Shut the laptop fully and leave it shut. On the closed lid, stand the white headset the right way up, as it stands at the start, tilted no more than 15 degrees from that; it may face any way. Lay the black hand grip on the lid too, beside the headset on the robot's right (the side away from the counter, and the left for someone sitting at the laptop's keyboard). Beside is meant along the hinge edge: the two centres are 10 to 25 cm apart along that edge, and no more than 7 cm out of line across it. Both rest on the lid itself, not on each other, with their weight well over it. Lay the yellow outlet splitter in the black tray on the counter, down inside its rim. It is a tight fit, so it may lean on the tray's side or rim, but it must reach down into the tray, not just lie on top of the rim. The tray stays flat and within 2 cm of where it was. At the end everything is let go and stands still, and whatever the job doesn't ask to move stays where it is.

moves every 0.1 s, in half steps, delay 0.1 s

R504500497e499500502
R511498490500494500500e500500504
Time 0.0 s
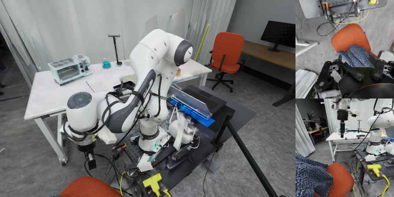C537 R437658339485599504549511413088e527557420

R525494479500488500500e499502511
R542490467500480500500e498502519
R559486454500472500500e497504525
R578480446498464499500e497506534
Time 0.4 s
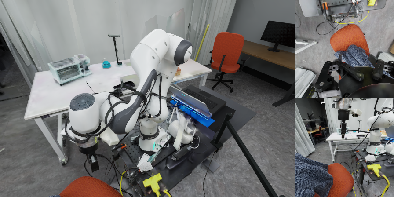C537 R441658335485599503555511417088e526557422

R596472441499458497500e496508542
R615466437499452497500e494510550
R635462437500446496500e489512557
R651458440500440496500e483512560
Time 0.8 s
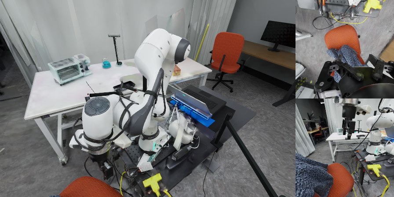C537 R457656325484599499572511432088e524558427

R668456448500434496500e475514563
R682454459500430496500e467514566
R696452472500426496500e457516568
R707452491501422494500e446518568
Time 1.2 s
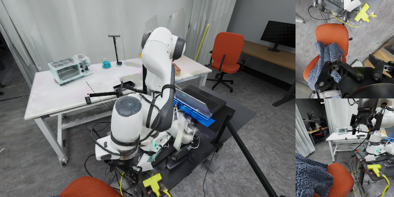C537 R484651316486599493591510461088e518559435

R714450509501418494500e437518565
R718450529501416494500e426518560
R719448551501414494500e416520553
R717448574503410495500e406520545
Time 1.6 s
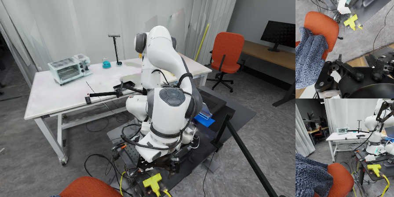C537 R518646317492599488600508502088e508561443

R712446599503408495500e397520536
R702446620503406493500e390522524
R688448641503406493500e384522512
R671448659503406493500e381522500
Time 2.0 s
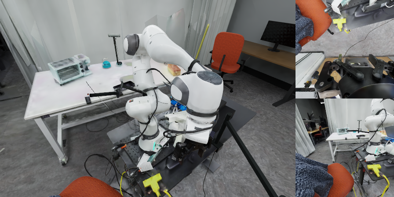C537 R551640333500599487588507548088e493564447

R651448674503406493500e381524486
R629450688505406494500e380524473
R605450697505406494500e384524459
R583452702505408494500e388522446
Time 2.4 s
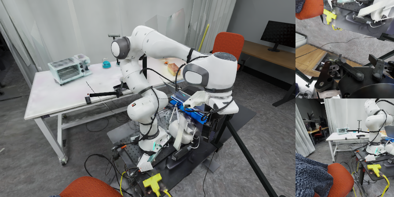C537 R574634360508599489555505583088e476567444

R560452702506410496500e395522436
R537454700506412496500e404522427
R518456694506416496500e414520420
R500458685506418496500e425520414
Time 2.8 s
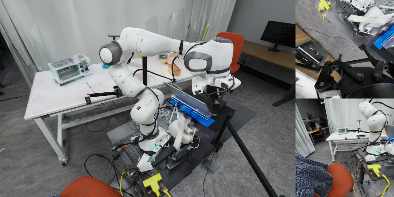C537 R583628391513599494513504599088e461570434

R485460674508422497500e435520412
R471462661508426497500e444518412
R461464645507432499500e454518415
R455466631507438499500e463516419
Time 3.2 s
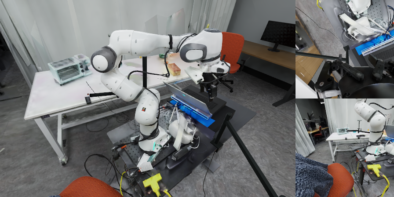C537 R581624417515599501476503597088e452573421

R451468614507442499500e472516423
R452470599507448499500e477514430
R453474582504456500500e484512440
R459476565504464500500e488510450
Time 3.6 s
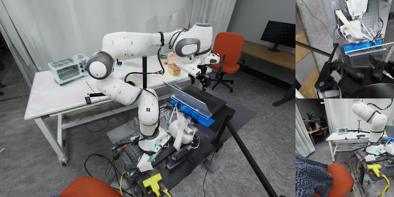C537 R575622434515599506451502587088e448575411

R465480548504472500500e493508464
R475482530505480503500e496504476
R482484516505488503500e497502488
R488486508505492503500
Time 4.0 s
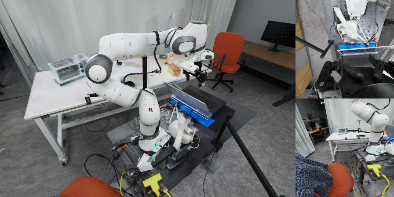C537 R572621440515599508442502582088e447576406

R491486505504494502500
R492486503504496502500
R492486503
R492486503
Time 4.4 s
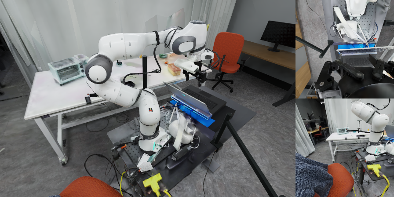C537 R571620440515599509442502581088e446576405

R494488504
R495492502
R497496501
hold
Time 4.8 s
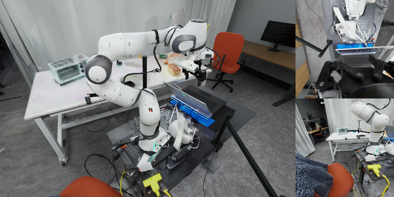C537 R571619440514598510440500580088e446576405

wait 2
R500524496498498504500
R499544493495496506500
R499588488490494513500e508492535
R499626482485492517500e517484543
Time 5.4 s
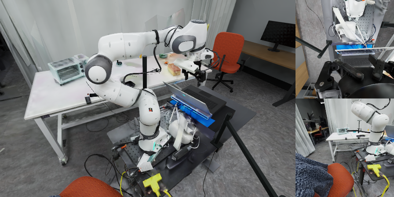C537 R569622440511599510439499579088e447575406

R502656481482492520500
R508668477481492518500
R512658484486496511500
R511644490491498505500e528480535
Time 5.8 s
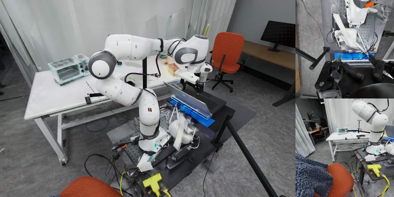C537 R568644437500600502435498576088e450572410

R517614497e523484535
R520590500495500496500
R532560508496500494500
R542540519496500494500
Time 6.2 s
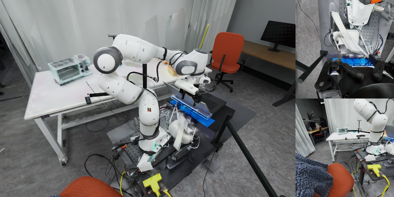C537 R569658438498600501435498576088e455569413

R549522527
R552510531
R559490539
R567474546
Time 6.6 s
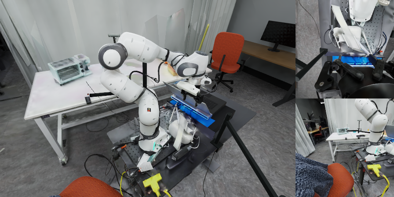C537 R575659442499600501434499575088e461565415

R579460557
R589452565498506499500
R601450576
R614450586
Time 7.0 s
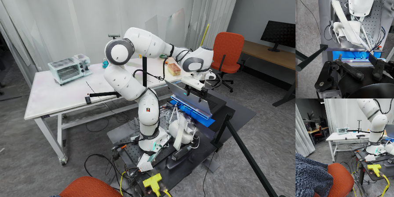C537 R582652449499600502435498576088e469561417

R620458593
R623468597
R624480598
R625488600
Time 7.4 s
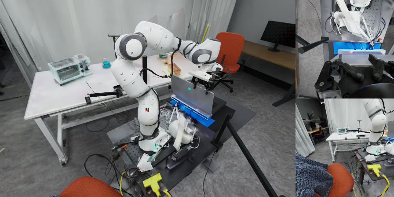C537 R596646459500600501435499576088e484556419

R626498603
R626506605
R626516605
R625526607
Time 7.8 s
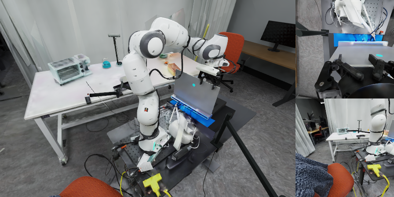C537 R611645472499600499435500576088e507554419

R625536607
R624544608
R619556608
R615566609505502498500
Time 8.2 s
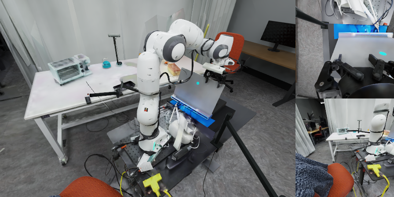C537 R624649480498600498434501575088e525557418

R609576608506502496500
R602586607506504496500
R594596601504504495500
R589604594504504497500
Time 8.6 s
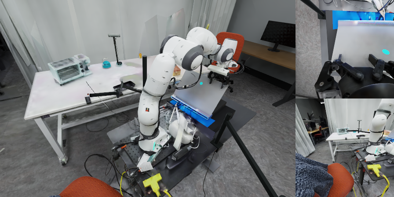C537 R636658491498600499434500575088e544565419

R579612587
R575618581
R565624574503504495500e595600533
R559628567503502495500e588600530
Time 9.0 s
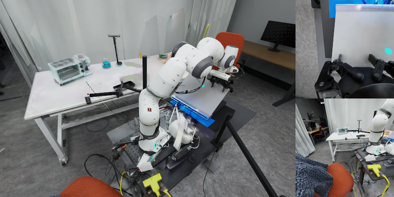C537 R646673499498600499434499575088e558576423

R549630560503502495500
R540630556
R528610548502504496500
R520592542503504495500
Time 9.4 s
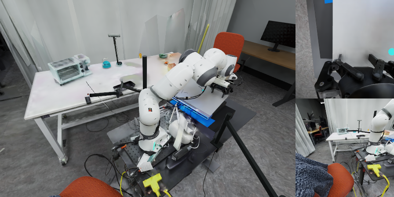C537 R651690503497600499434499575088e567587425

R516568536501504494500e533554511
R512552532501502494500e526544506
R507542532503502495500
R504538530503502495500
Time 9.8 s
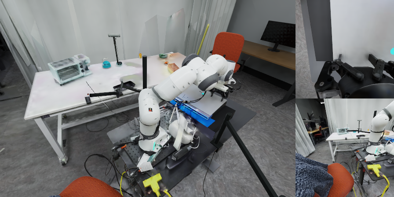C537 R653698504498600498434500576088e571593426

R502530529503502495500
R502522529503502495500
R502516529504502495500
R500514529504502495500
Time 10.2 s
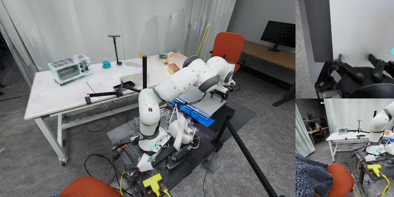C537 R653701504497600498435500576088e572595426

R500512529503502495500
R498512528503502495500
R498512523
R497510516
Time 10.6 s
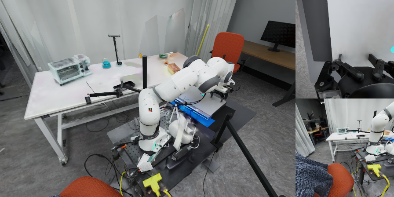C537 R653701506499600499435500576088e573595427

R498510508
R497510505
R496510503
R496510503
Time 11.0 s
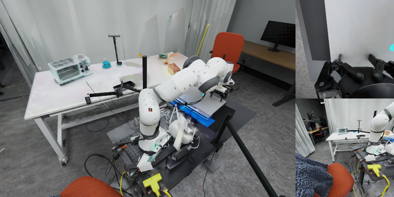C537 R654701507500600500435500576088e573596427

R497510501
R497510501
R497510501
R497510501
R497510501
R497510501
R497510501
R493488497
R487466494
R475420482
R462376469
R432346433
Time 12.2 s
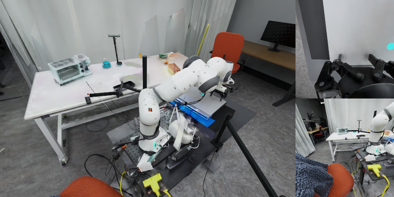C537 R653696509501600502435499576088e571592425

R400334403
R363362368492500503500
R338398345490498502500
R322438329488496501500
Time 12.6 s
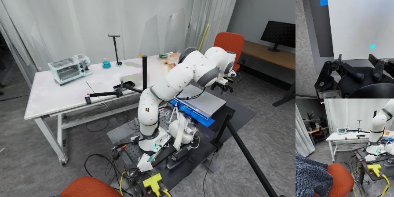C537 R642675500499600505437496577088e558576417

R319466321489496499500
R321482315488498497500
R326486309485500493500
R338492308485498491500
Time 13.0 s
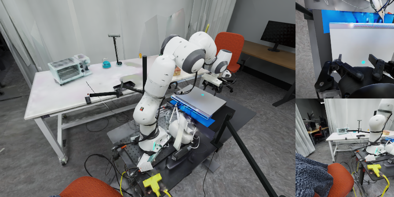C537 R618671483492599508435489575088e532560414

R354486306483494485500
R390476330485466484500
R411472359492438489500
R420480392497418501500
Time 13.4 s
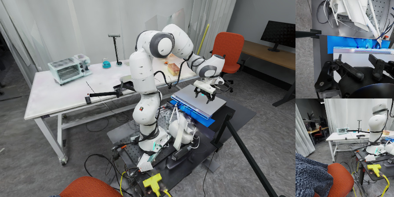C537 R600672461493600501425495566088e505554422

R424492412502410510500
R428502422505406518500
R430506423504402520500
R432508422504400520500
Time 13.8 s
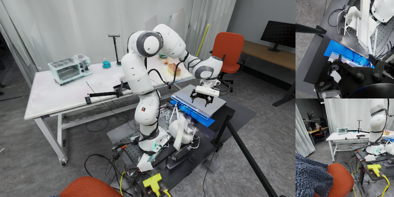C537 R591673450487599497404488524088e496554422

R434506423504400520500
R433510425504400520500
R433512425504400520500
R432522424503406517500
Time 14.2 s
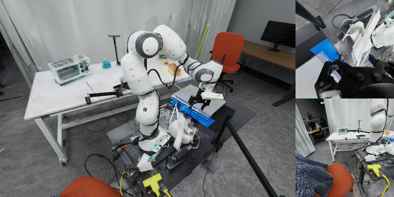C537 R584676440480597490406478474088e496554420

R431530421503412517500
R429546421504440511500
R433560420503466504500
R447556433503484499500
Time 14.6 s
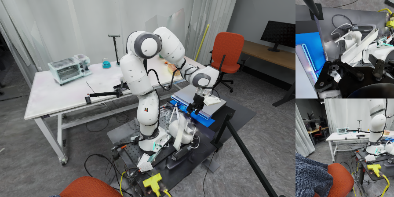C537 R574685430476596483423471444088e495554418

R457546445504492497500
R473524463504494497500
R485506475503496495500
R494496484503496495500
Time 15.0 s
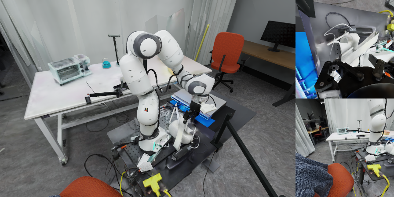C537 R571691426476595482424470443088e494554418

R496492485503496495500
R495490487
R493490486
R494492489
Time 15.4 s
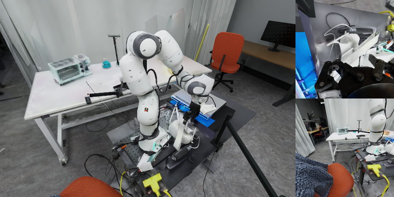C537 R571691425477596482424471442088e493554418

R495494491
R496496498
hold
R499500506
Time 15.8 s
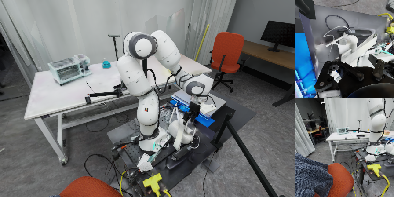C537 R570689423479596482424472441088e490554418

R499502506
R500504504
R500504504
R501502503
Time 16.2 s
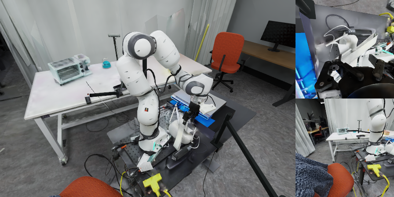C537 R570689424479596483424473441088e489554418

hold
hold
hold
hold
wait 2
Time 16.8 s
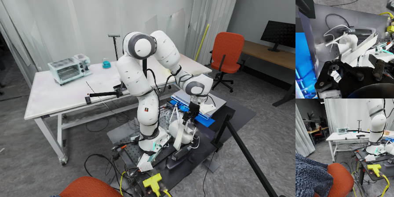C537 R570690424479596483424473441088e490554418

hold
R504498502
R504498502
R499520497
R494542495499498502500
R487570490
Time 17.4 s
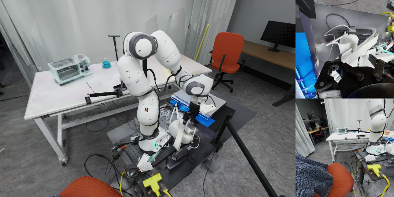C537 R570692424479596484424474440088e494554417

R479592484498496504500
R475596477
R473590477
R479576479
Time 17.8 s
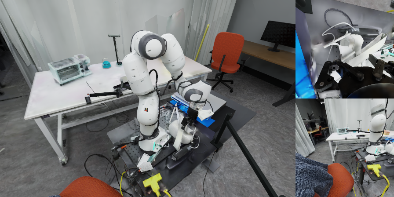C537 R568703423478596485426474439088e503553416

R482564483
R484552486495500497500
R485544489495500497500
R486530491495500497500
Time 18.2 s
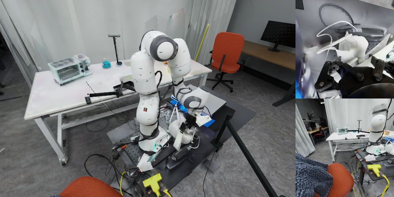C537 R566712421478596485426473438088e513554415

R489518495495502497500
R491508496495502497500
R494502495495500497500
R494500493493500497500
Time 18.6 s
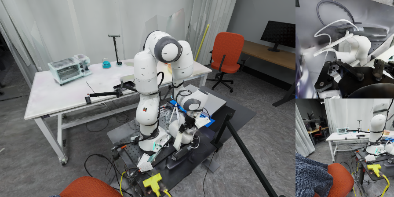C537 R566714421477596485426473439088e517554414

R494500493493500497500
R494500493495500497500
R495500496
R498498495
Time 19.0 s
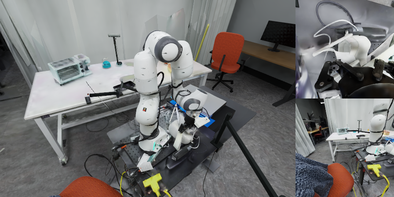C537 R565714421478596483426472439088e517554414

R500498496
R500498496
R501496498
hold
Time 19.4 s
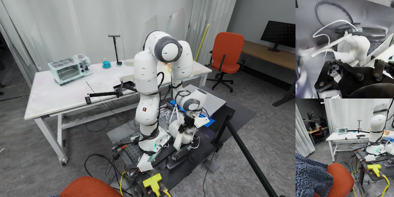C537 R565714420478596483425472440088e517554414

hold
hold
hold
hold
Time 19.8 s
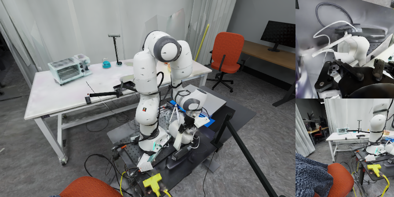C537 R565714420479596483425473440088e516554415

hold
hold
R499500502499500502460
R499500502499500502460
R499500502499500502460
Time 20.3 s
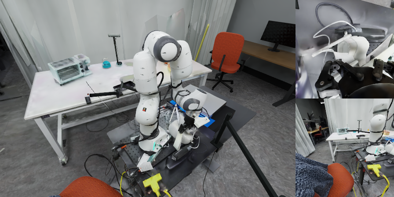C537 R565714420479596482425473439075e516554415

R499500502499500502460
R499500502500500500460
R499500502500500500460
R499500502500500500460
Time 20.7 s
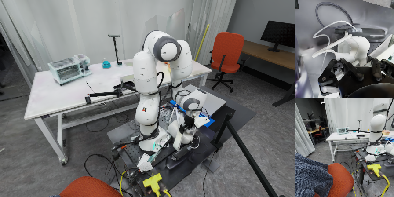C537 R565714420479596482425473439067e516554415

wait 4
R499488502
R500476500
R504440502
R509408500
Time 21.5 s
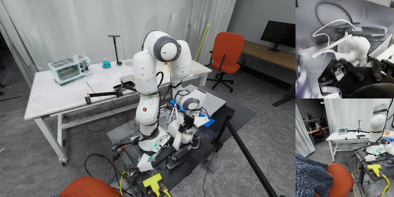C537 R564713421477596482425471440067e511554415

R518364499
R525332498503496495490
R528314506504496495490
R527310517505496494490
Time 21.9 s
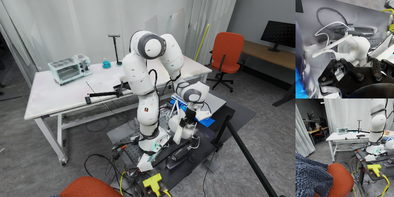C537 R565694421476595480425469442067e494554417

R533336548507500494490
R540362576509506495490
R549408613509514500490
R559444638508522502490
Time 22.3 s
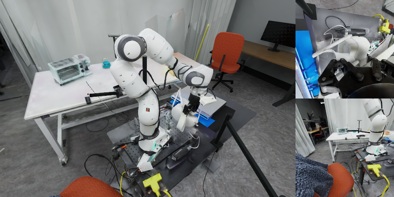C537 R569673429480596481423472443067e480556417

R568474657507526503490
R572490668507530508490
R576496674507532510490
R581498677509532509490
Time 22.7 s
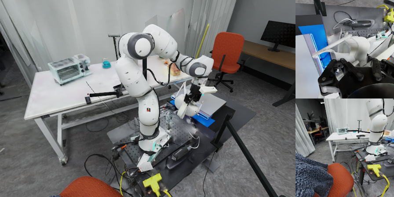C537 R576670451480596483416474453067e491555418

R586498677509532509490
R588498676507532508490
R591498670506532505490
R592498666506532505490
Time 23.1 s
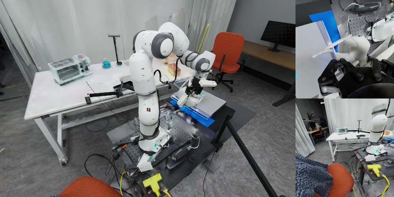C537 R584670476476596488410474466067e512555420

R588498651506528505490
R584498638505526504490
R574502616504522506490
R565506597504520506490
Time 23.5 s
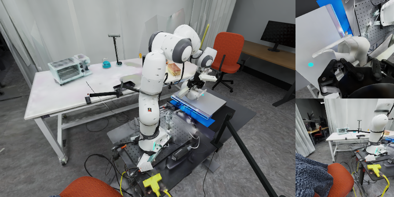C537 R592670497475597492406474477067e530559422

R557514577502516505490e609554509
R553520562502514505490e597552505
R548532549502510505490
R544540538505508504490
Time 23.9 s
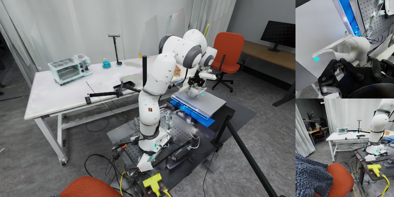C537 R596674507474596493405473482067e542565425

R541544526503506504490
R536546521504504502490
R533538520504504500490e552536493
R532532517505504498490e546530491
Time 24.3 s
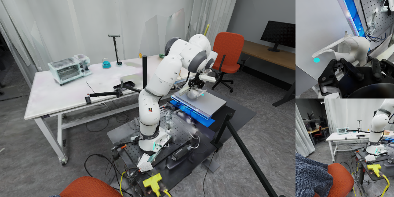C537 R597681509472596492406471484067e549569425

R531526514507504499490
R531522510507504499490
R532514506507504499490
R531508505507504499490
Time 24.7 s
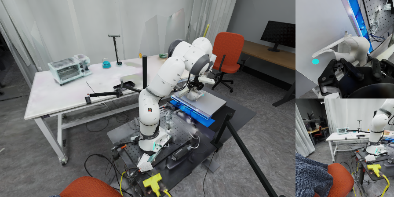C537 R597684510472596492406471484067e552571425

R531506505507504499490
R531506505505504498490
R529506505505504498490
R529506505505504498490
R524506505506502501490
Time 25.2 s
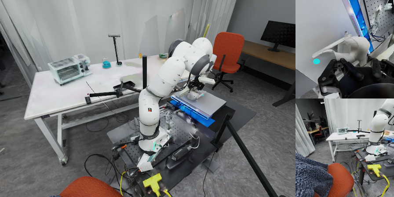C537 R599684510473596493405472484067e553572425

R518506504
R512506503
R508506502
R502504501
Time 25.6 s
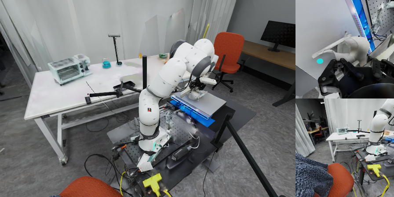C537 R601684511472596495405472485067e554572424

R500504500
R501504498
R499504497
R499504497
R499504497
R499504497
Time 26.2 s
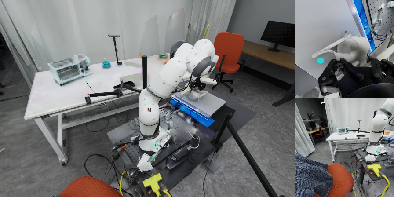C537 R601684511472596496405472485067e554573424

R499504497
R499504497
R499504497
R500504500
R500504500
R500504500498500499522
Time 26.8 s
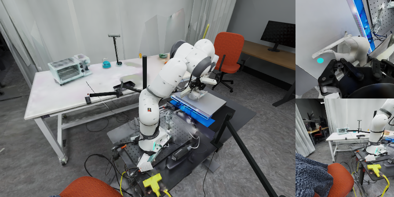C537 R601684511472596496405472484067e555573424

R500504500498500499522
R500504500498500499522
R499502502500502500514
R499494502
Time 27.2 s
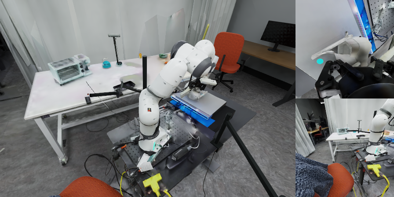C537 R601686511472596496406471483089e555573424

R502488501
R500488500
R500488500
R499490497
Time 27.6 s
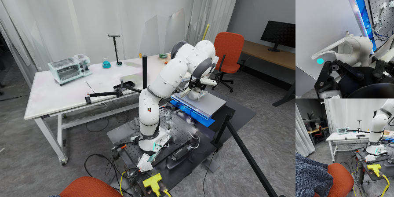C537 R602686511472596496405472484089e555574424

R497492496
R495494497
R495496497
R496484498
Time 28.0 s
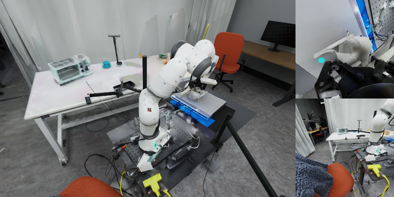C537 R602685511473596496405473484089e555573424

R501470498
R506454496
R512442499
R519416502e495494491
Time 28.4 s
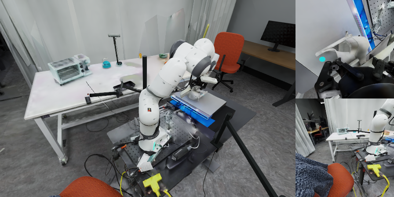C537 R603680511474596496405473485089e553572424

R525396503e497496492
R525382494
R526378481
R509404447500508504500
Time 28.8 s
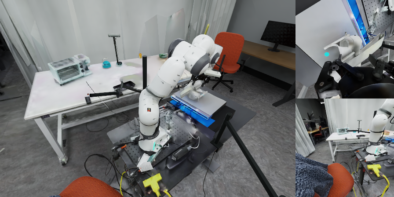C537 R607664511474597495405474486089e550569423

R493430415498514504500
R471468372496524505500
R452494339494530504500
R437512314491534500500
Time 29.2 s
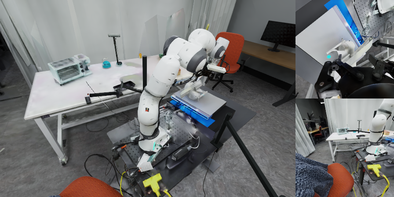C537 R606655498471596497404471498089e540563419

R433522303489536495500
R432524301488538492500
R433524299487540490500
R434524300487540490500
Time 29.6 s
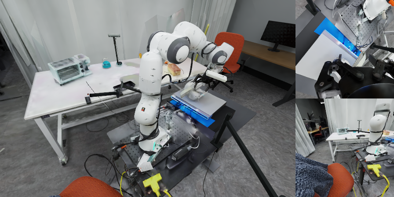C537 R597657471467595499407468520089e519555418

R435524302488540488500
R435528309488540488500
R435534313489538490500
R437546318489538490500e397516527
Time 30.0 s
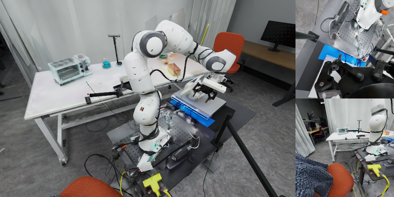C537 R588659442469595499414473542089e498554422

R437558323490538493500
R440578331492538494500
R441594333489536495500
R443618348486536496500
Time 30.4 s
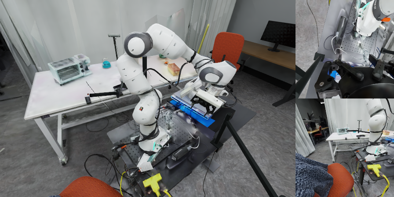C537 R579667418472596503425477562089e489556425

R445636362486536498500
R445652386487530500500
R445662404488528503500
R453654434491516505500
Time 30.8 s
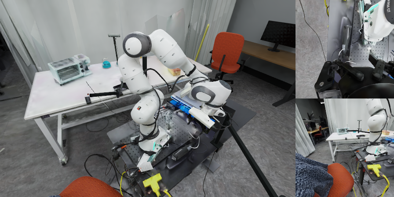C537 R571687399476597502438483577089e493555424

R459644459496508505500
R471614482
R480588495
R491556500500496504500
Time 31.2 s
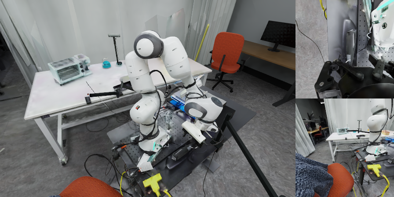C537 R566704394475597502442483580089e504553418

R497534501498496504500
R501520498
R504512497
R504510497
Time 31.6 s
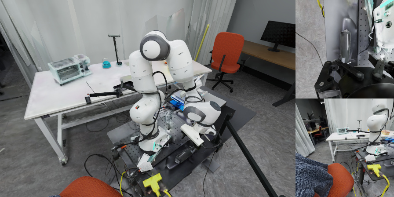C537 R565707394474597503443482580089e509553415

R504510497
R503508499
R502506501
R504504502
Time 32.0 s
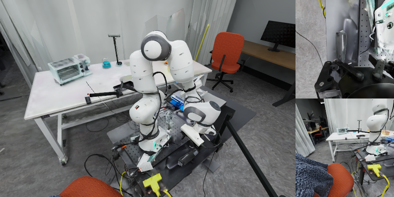C537 R565709394474596501441483579089e511553414

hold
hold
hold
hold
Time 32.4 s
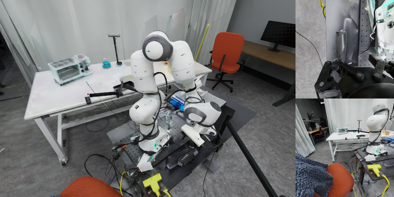C537 R566709394473596501441483579089e512553414

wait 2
R510500483502500496500
R520500465502502492500
R527502455502502490500
R529506452505502489500
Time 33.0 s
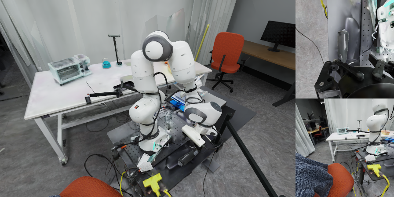C537 R568708391476597501442485580089e513553413

R522516457506500492500
R516522466505498494500
R506538478506496496500
R501548487505496498500
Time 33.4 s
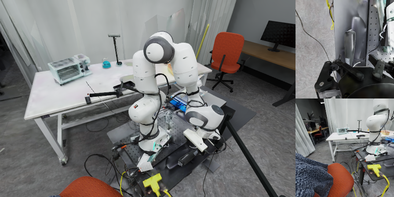C537 R571711386480598501442488581089e516554408

R494560495504498500500
R489568499
R488566503
R488564503
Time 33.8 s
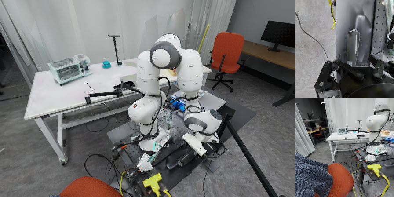C537 R570718385481598501441488580089e523556400

R490554502
R493548501
R496532500
R497520501
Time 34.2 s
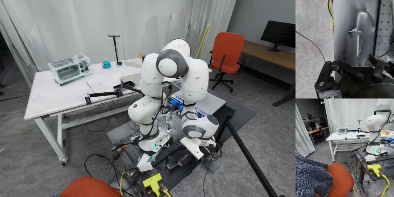C537 R568725385481598503441486580089e530559392

R500510500
hold
hold
hold
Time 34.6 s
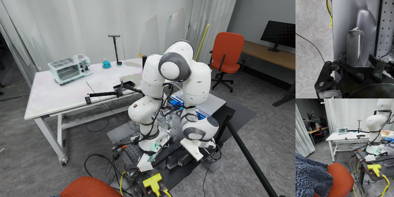C537 R569726385481598503442486580089e531560389

hold
hold
hold
hold
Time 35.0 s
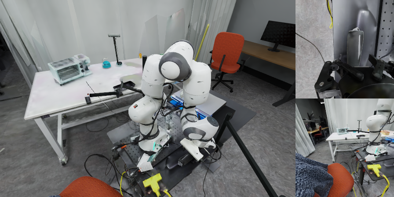C537 R569727385480598503442486580089e532560390

hold
R499500502500500500460
R499500502500500500460
R499500502500500500460
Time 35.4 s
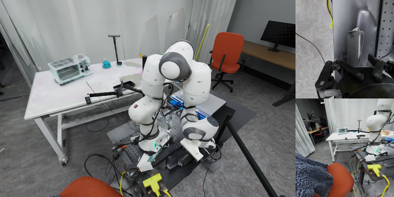C537 R569727385480598503442486580075e532560390

R499500502500500500460
R499500502500500500460
R499500502500500500460
R499500502500500500460
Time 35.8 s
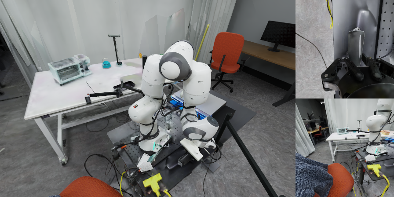C537 R569727385481598503442486580047e532560390

R499500502500500500460
R499500502500500500460
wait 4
R499486502
R499472502
R500436504
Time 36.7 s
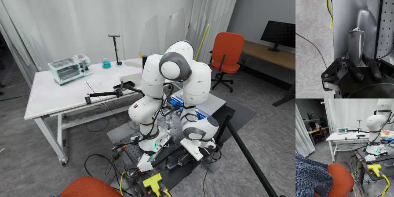C537 R569727386481598503442486581047e530559392

R500400500
R495352496
R492316494494494499490
R496302518495492497490
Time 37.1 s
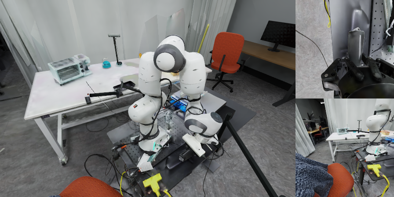C537 R571713388479598507444483581047e518556405

R502300547494492495490
R513328594495488496490
R524358628498486495490
R531400656500486496490
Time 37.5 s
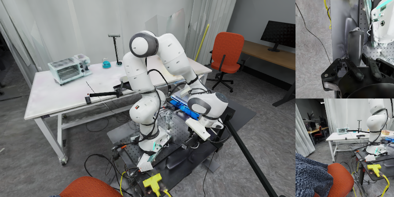C537 R573689398480598502441486579047e495555425

R537430672501488498490
R545452678504490500490
R555464680505490503490
R572470677507492503490
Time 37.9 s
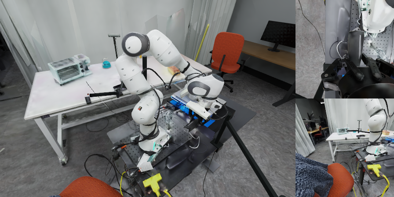C537 R579681422483599498435491575047e487557429

R585476678508494506490
R602482675512498508490
R616488669512500508490
R632494656512500508490
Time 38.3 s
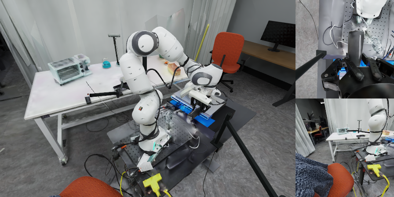C537 R590678446484599496432492573047e499556426

R645500649512502508490
R650502647514502509490
R651504645517504510490
R638504635517504510490
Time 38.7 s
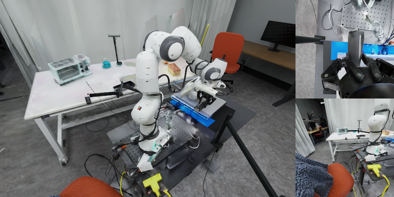C537 R609679465486599495431494572047e526557416

R621504620514504513490e686588461
R597506596509504513490
R583504578504502511490
R565508559500502509490
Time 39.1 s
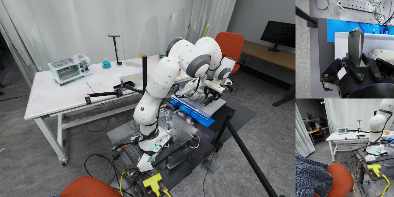C537 R624682480483599501433488573047e549567410

R555512548499500506490
R546524534499500506490
R538534527
R528536515
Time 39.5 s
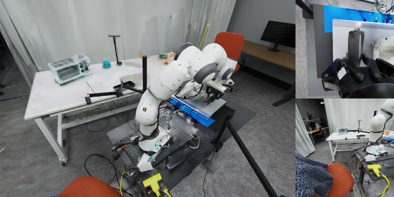C537 R631687487483598501433487573047e559574412

R523536508
R518526504
R516518503
R516512503
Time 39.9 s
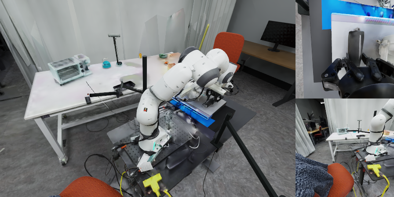C537 R631694488480598500433486573047e563579413

R516510503
R514506502
R513506501
R513506501
R513506501
R513506501
R513506501
R511506501
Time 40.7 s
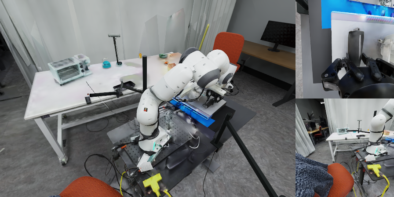C537 R632694488481598500433487573047e564580413

R509506500
R504506500
R503506499
R501506498
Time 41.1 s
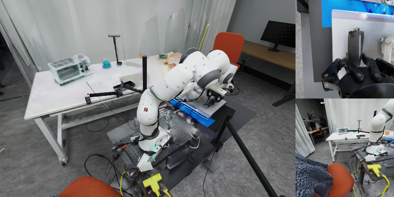C537 R633694488481598501434487573047e564580413

R499506497
R499506497
R499506497
R499506497
R499506497
R499506497
R499506497
R498504499502498501540
R497504501502498501540
R497502501502498501540
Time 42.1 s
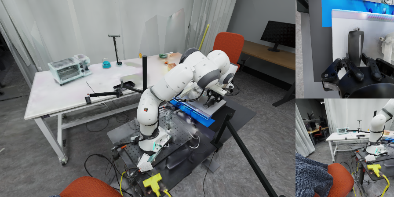C537 R634695488481598501434486574055e565581413

R497494501502498501533
R502466501500498500510
R509440500
R514398498500498500493
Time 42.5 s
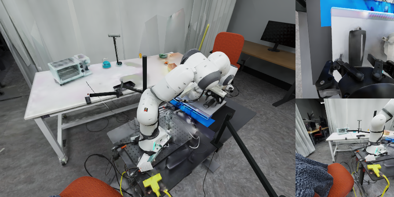C537 R635695489481598502434486574074e565581413

R512362492
R493342477499498502500
R474336461499500502500
R432366429500512504500
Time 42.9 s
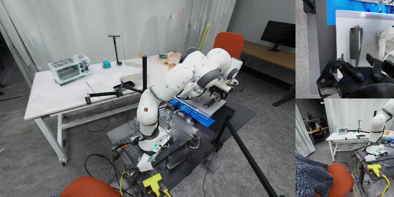C537 R639680488482598502435487575076e561577412

R399400400497522505500
R362438370497532505500e313374490
R338466350494538504500e275376519
R328482338491542500500
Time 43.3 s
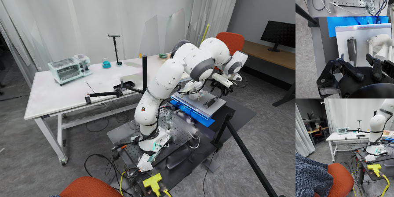C537 R628668476478597508448481583076e545566410

R325488330488546497500
R329492323485548495500
R334494321485550493500
R344498319486550491500
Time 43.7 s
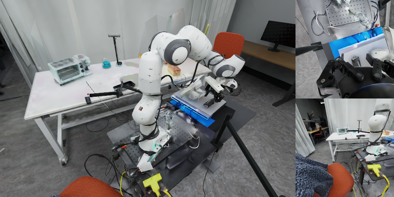C537 R608667455476597511469482593076e518555416

R350502320488550492500
R360506318489550495500
R368508319493550497500
R381512319496550498500
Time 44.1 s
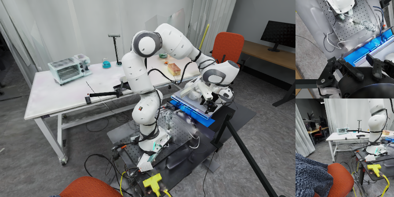C537 R592667429482598511494487599076e494555424

R391514321498550499500
R404518323497548501500
R413520323496548503500
R425522320496546503500
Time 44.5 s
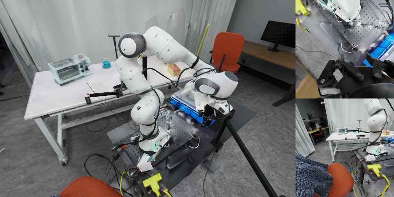C537 R581669401486598515519488597076e486557429

R434524319496546503500
R438528319496546503500
R439534322498546504500
R429540330500546504500
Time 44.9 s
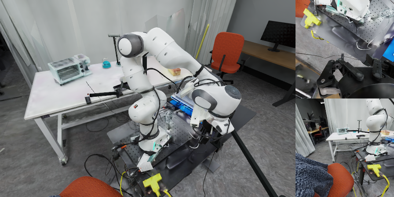C537 R573671373490598516543490590076e491556427

R422542336502546505500
R404546352502546505500
R389550364502546505500
R366556394500546504500
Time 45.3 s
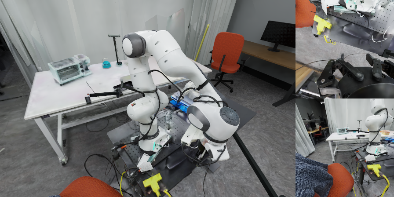C537 R560678348493598518564490576076e499554419

R348558418500546504500
R334560449500548504500
R323564473498548504500
R325572492498546504500
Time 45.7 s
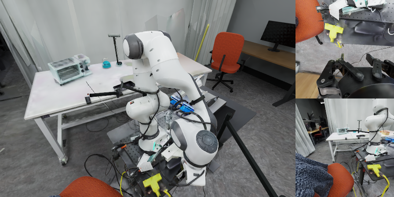C537 R537687335496598520581491558076e502553412

R332578501496546503500
R370588514499532502500
R404598522499520502500
R446586526501508503500
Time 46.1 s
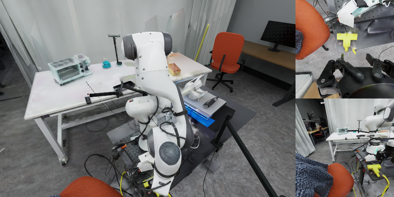C537 R515699333500598518591493540076e502553406

R472574527
R485546522
R490522517
R491506514
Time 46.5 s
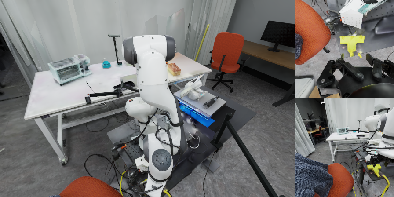C537 R513709335499598519592494539076e503553397

R492498512
R492494512
R492494512
R494494513
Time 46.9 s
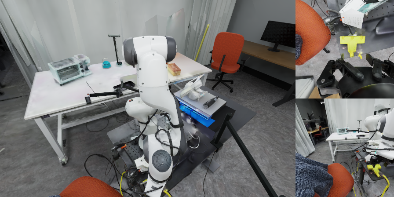C537 R512709335499598519592494539076e503553396

R496494514
R499494511
R501494507
R502496505
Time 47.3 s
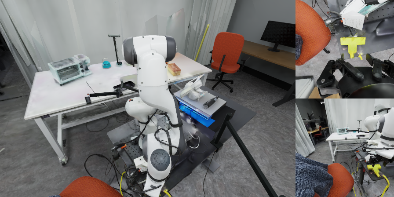C537 R512709336499598519592494539076e503553398

hold
hold
hold
hold
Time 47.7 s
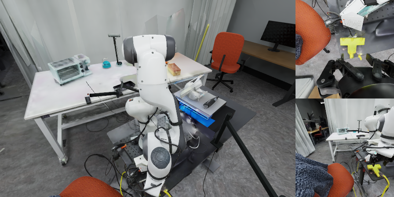C537 R512708336499598519592494539076e503553399

hold
R499518502
R499536506501498498500
R500558509
R499576511
R502578510
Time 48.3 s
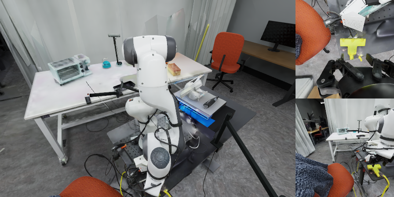C537 R512712338499598518591494541076e504554395

R503574508
R505566504
R505560503
R506552501
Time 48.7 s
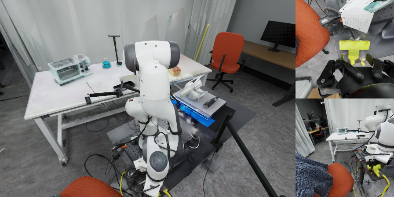C537 R511721340499598519591493541076e506556385

R505548498
R505536494
R504526491
R503518488
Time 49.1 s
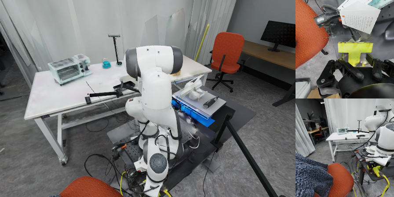C537 R511725342499598519591493541076e507558379

R504512486
R504510486
R504510491
R503508495
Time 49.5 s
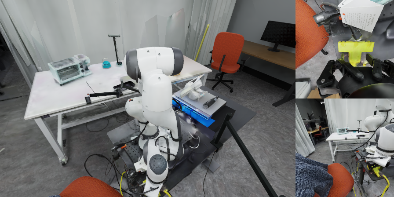C537 R511726340499598519591493540076e508559377

R503506499
hold
hold
hold
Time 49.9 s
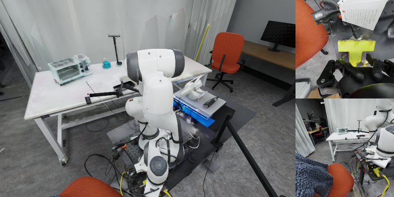C537 R512727340499598519591493540076e508559375

hold
hold
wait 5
R498498499500500500460
R498498499500500500460
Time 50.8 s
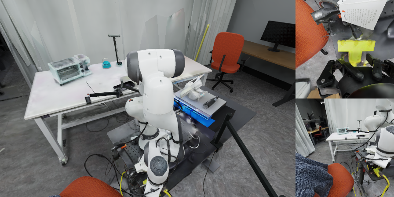C537 R512727340499598519591493540072e508559375

R498498499500500500460
R500498500500500500460
R500498500500500500460
R500498500500500500460
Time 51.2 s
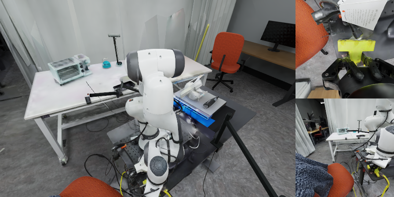C537 R512727340499598519591493540042e508559375

R500498500500500500460
R500498500500500500460
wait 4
R501478498
R500456496500502500490
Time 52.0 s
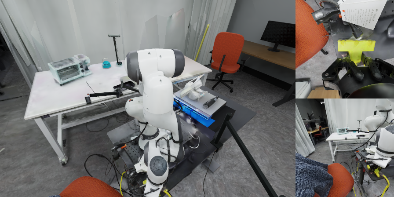C537 R512727339499598519591493540042e507558378

R495408487500506500490
R488366479500510500490
R454338470499520502490
R421326466496530503490
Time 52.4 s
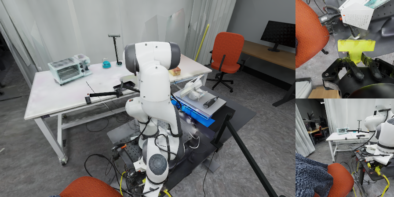C537 R511713336501598520592492537042e504555391

R369352468494546504490
R331384474494560504490
R304420481496570505490
R293444485497572505490
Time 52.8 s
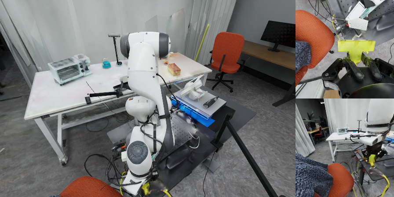C537 R491693331507599514599491513042e498553412

R290456493499574506490
R291462500501574507490
R289464517504574506490
R290468530506574505490
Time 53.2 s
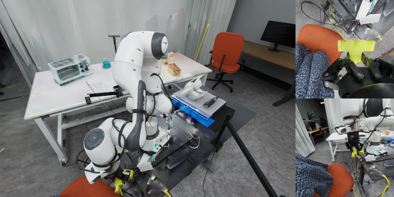C537 R461686331512599506597490476042e497553416

R293472552506570505490
R296474568508566506490
R306476591508562506490
R316478606510558507490
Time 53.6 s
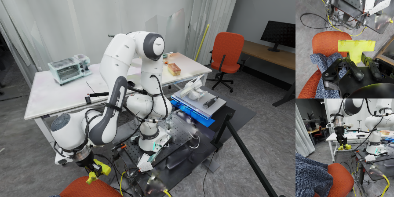C537 R432681340512599500583489446042e495553416

R327480625511554505490
R338482639511552505490e473502487
R348482652511552505490e473502492
R356484662511552505490
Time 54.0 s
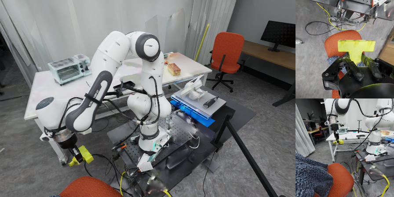C537 R409677359511599495566489425042e493554416

R362482668513552506490
R363482670513552506490
R363482670514552504490
R363482670512550503490
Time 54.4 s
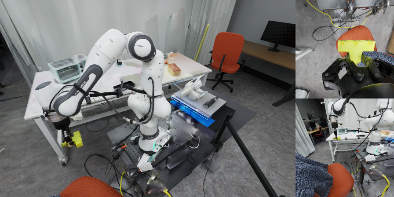C537 R391674384507599492544490411042e489554416

R362482669511550501490
R358484672513548501490
R357486674513546500490
R356488676515546500490
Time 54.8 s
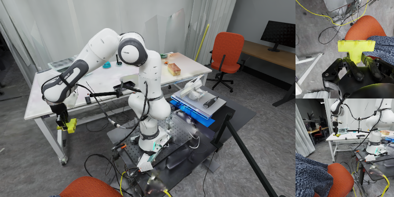C537 R374670408503599488518487402042e481556408

R365494682516544499490
R373500688517544497490e339588414
R392506695513544495490e343594449
R407512699511544494490
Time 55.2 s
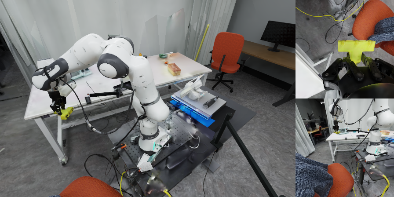C537 R357666439497599489489489401042e464564399

R436520704510542493490
R457526707508540493490
R487532703507534494490
R511536699505528494490
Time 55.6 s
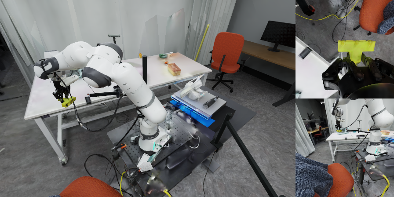C537 R353666466495600492470491405042e452571402

R539540690504524495490
R559542682503522495490
R579544671503522495490
R593546665502522496490
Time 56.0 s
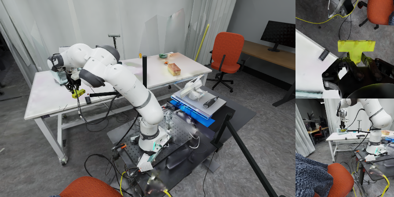C537 R363668495494600494457492410042e447576411

R605546659502522496490
R614548659504524497490
R620550659504524497490
R623552658504524497490
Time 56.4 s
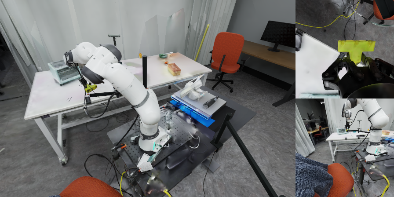C537 R381671518492600494446491416042e446578421

R622554660504524497490
R620554664504524495490
R618552668504524495490
R615554670504522495490e501566617
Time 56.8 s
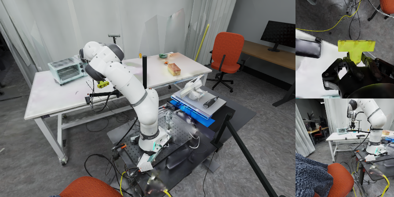C537 R402674541491599496435491425042e447581433

R611560669503522495490
R609566668500522496490
R604580665499520497490
R599594663497518496490
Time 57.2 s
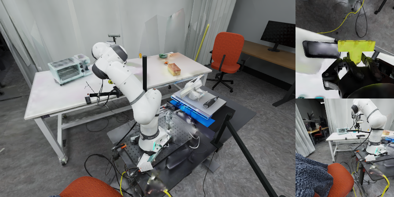C537 R421678565490599500425492434042e450589449

R580606645498514495490
R564614629496510494490
R540606598496506494490
R524594573495504496490
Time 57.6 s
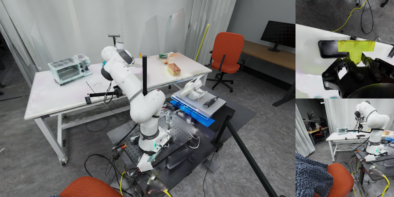C537 R434687584490599502421493439042e455600463

R506572545495504496490
R497554525495504497490
R494544513495504497490
R495540506496506500490
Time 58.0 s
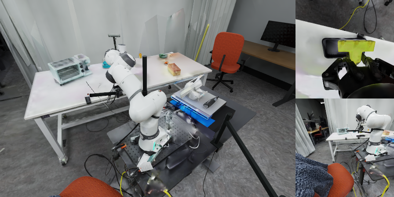C537 R435691589491600502422494438042e458607469

R500540504494506499490
R505544504494506499490
R506540505496504498490
R506528507
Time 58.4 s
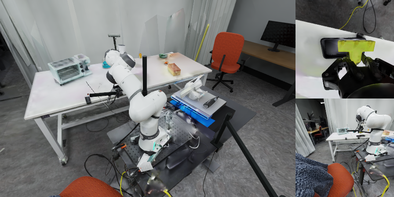C537 R435694589491600500420493440042e458609471

R500514504
R496500503
R496492500
R498492499
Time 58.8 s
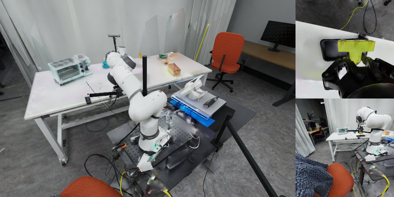C537 R435697590492600500420493440042e459611472

R501494498
R504496497
R504496497
R504496497
R504496497
R504496497
R504498497
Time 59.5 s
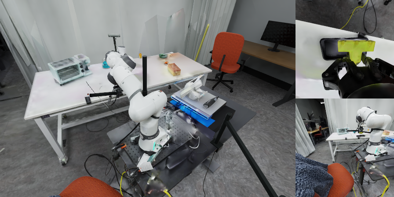C537 R435696590491600500420493440042e459611472

R504500495
R504500495
R502502496
hold
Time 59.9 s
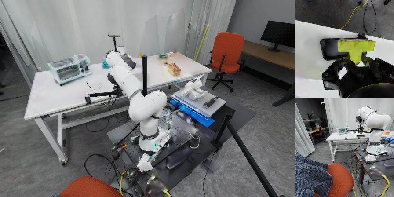C537 R435696590491600500420493441042e459611472

hold
hold
hold
hold
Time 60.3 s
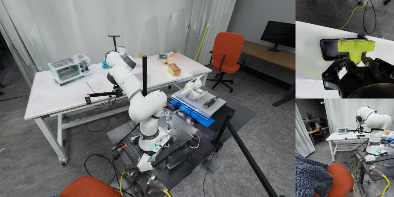C537 R435696589491600500420493441042e459611472

R504498502
R504498502
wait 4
R499518511
R496534518500496500490
R494560528
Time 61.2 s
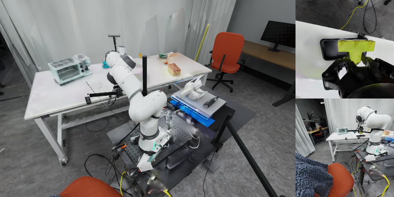C537 R435696590492600500420494440042e459612472

R489582537500494500490
R489592539
R488592536
R487576529
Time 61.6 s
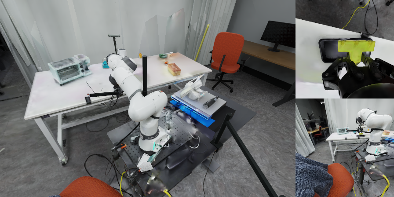C537 R436706592493600499421494439042e461618475

R483558523
R479544517
R478536514
R479536512499502506490
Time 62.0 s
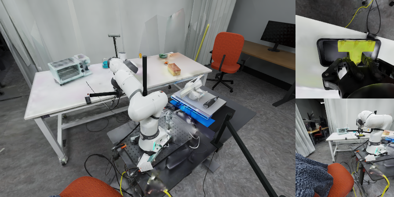C537 R436713593494600500422495437042e462623477

R482538511499504506490
R483540512499504506490
R483540512499504506490
R484536510499504506490
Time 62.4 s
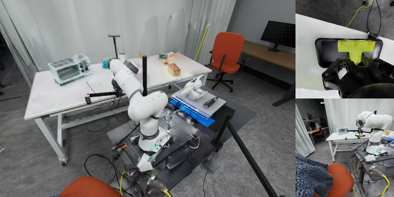C537 R436715594494600500423495437042e463625478

R485534508499504506490
R486530507499506506490
R484524506499504506490
R483520508499504506490
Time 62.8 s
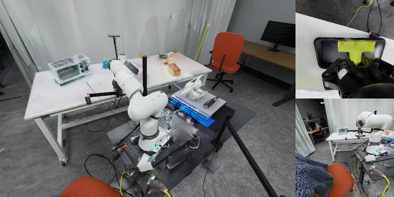C537 R436717594494600500423495437042e463627478

R483520508499504506490
R486516507500504504490
R488510508
R488508503
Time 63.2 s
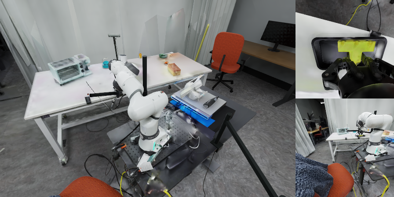C537 R435718595492600500422494438042e464628479

R489508499
R493508497
R496508494
R496508494
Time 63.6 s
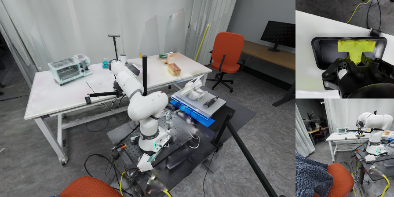C537 R434718596491600501421494438042e465629479

R497508492
R497508492
R497508492
R497508492
R497508492
R497508492
R497508492
R498506495498500499529
R499504497498500499529
R499504497498500499529
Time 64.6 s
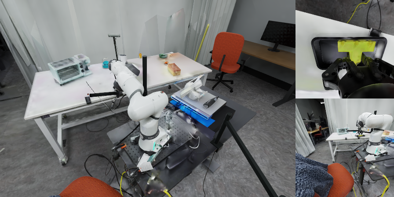C537 R434719595491600500421493439050e465630479

R502496501498500499521
R505464503500500500511
R509438504
R513396501
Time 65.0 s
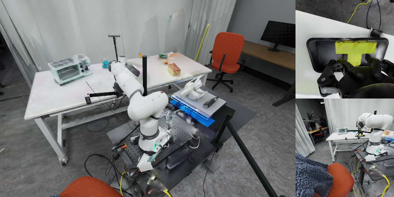C537 R433719595491600500422493438071e465629479

R514362498
R519338493
R521330488
R521356483
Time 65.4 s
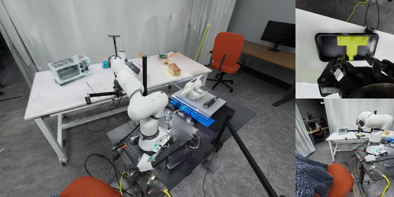C537 R432703597489599501422492438071e466624479

R524386482496500494500
R524430482496500494500
R523460484497502492500
R524476487497502492500
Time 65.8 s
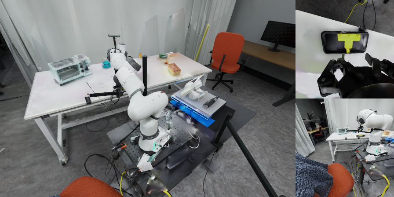C537 R432692596488599501422491438071e466618479

R524478487497502492500
R524478487497500492500
R523478489499500493500
R518478489499502493500
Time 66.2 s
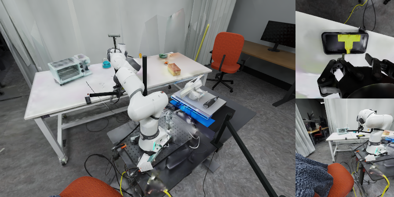C537 R433692596490600500422492438071e466618478

R511480490
R507486490
R503494495
hold
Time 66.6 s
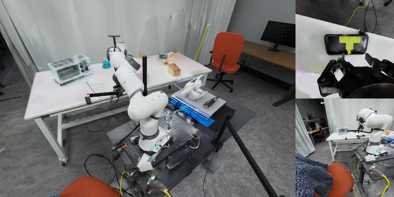C537 R435689595492600500421494439071e465616477

hold
R499504502
hold
hold
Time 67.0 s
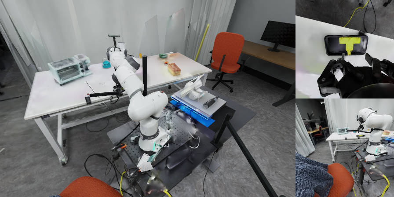C537 R435689594492600499421493439071e465615477

hold
hold
hold
hold
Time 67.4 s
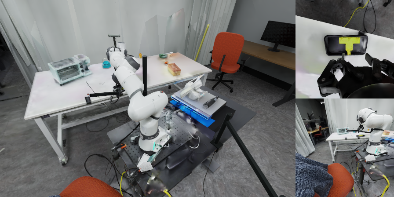C537 R435689594492600499421493439071e465615477

hold
hold
hold
hold
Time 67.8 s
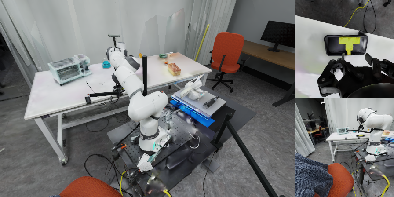C537 R435689594492600499421493439071e465615477

hold
hold
hold
R501502503
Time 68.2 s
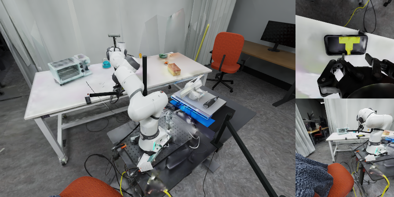C537 R435689594492600499421493439071e465615477

R501504503
R501504503
R501504503
done
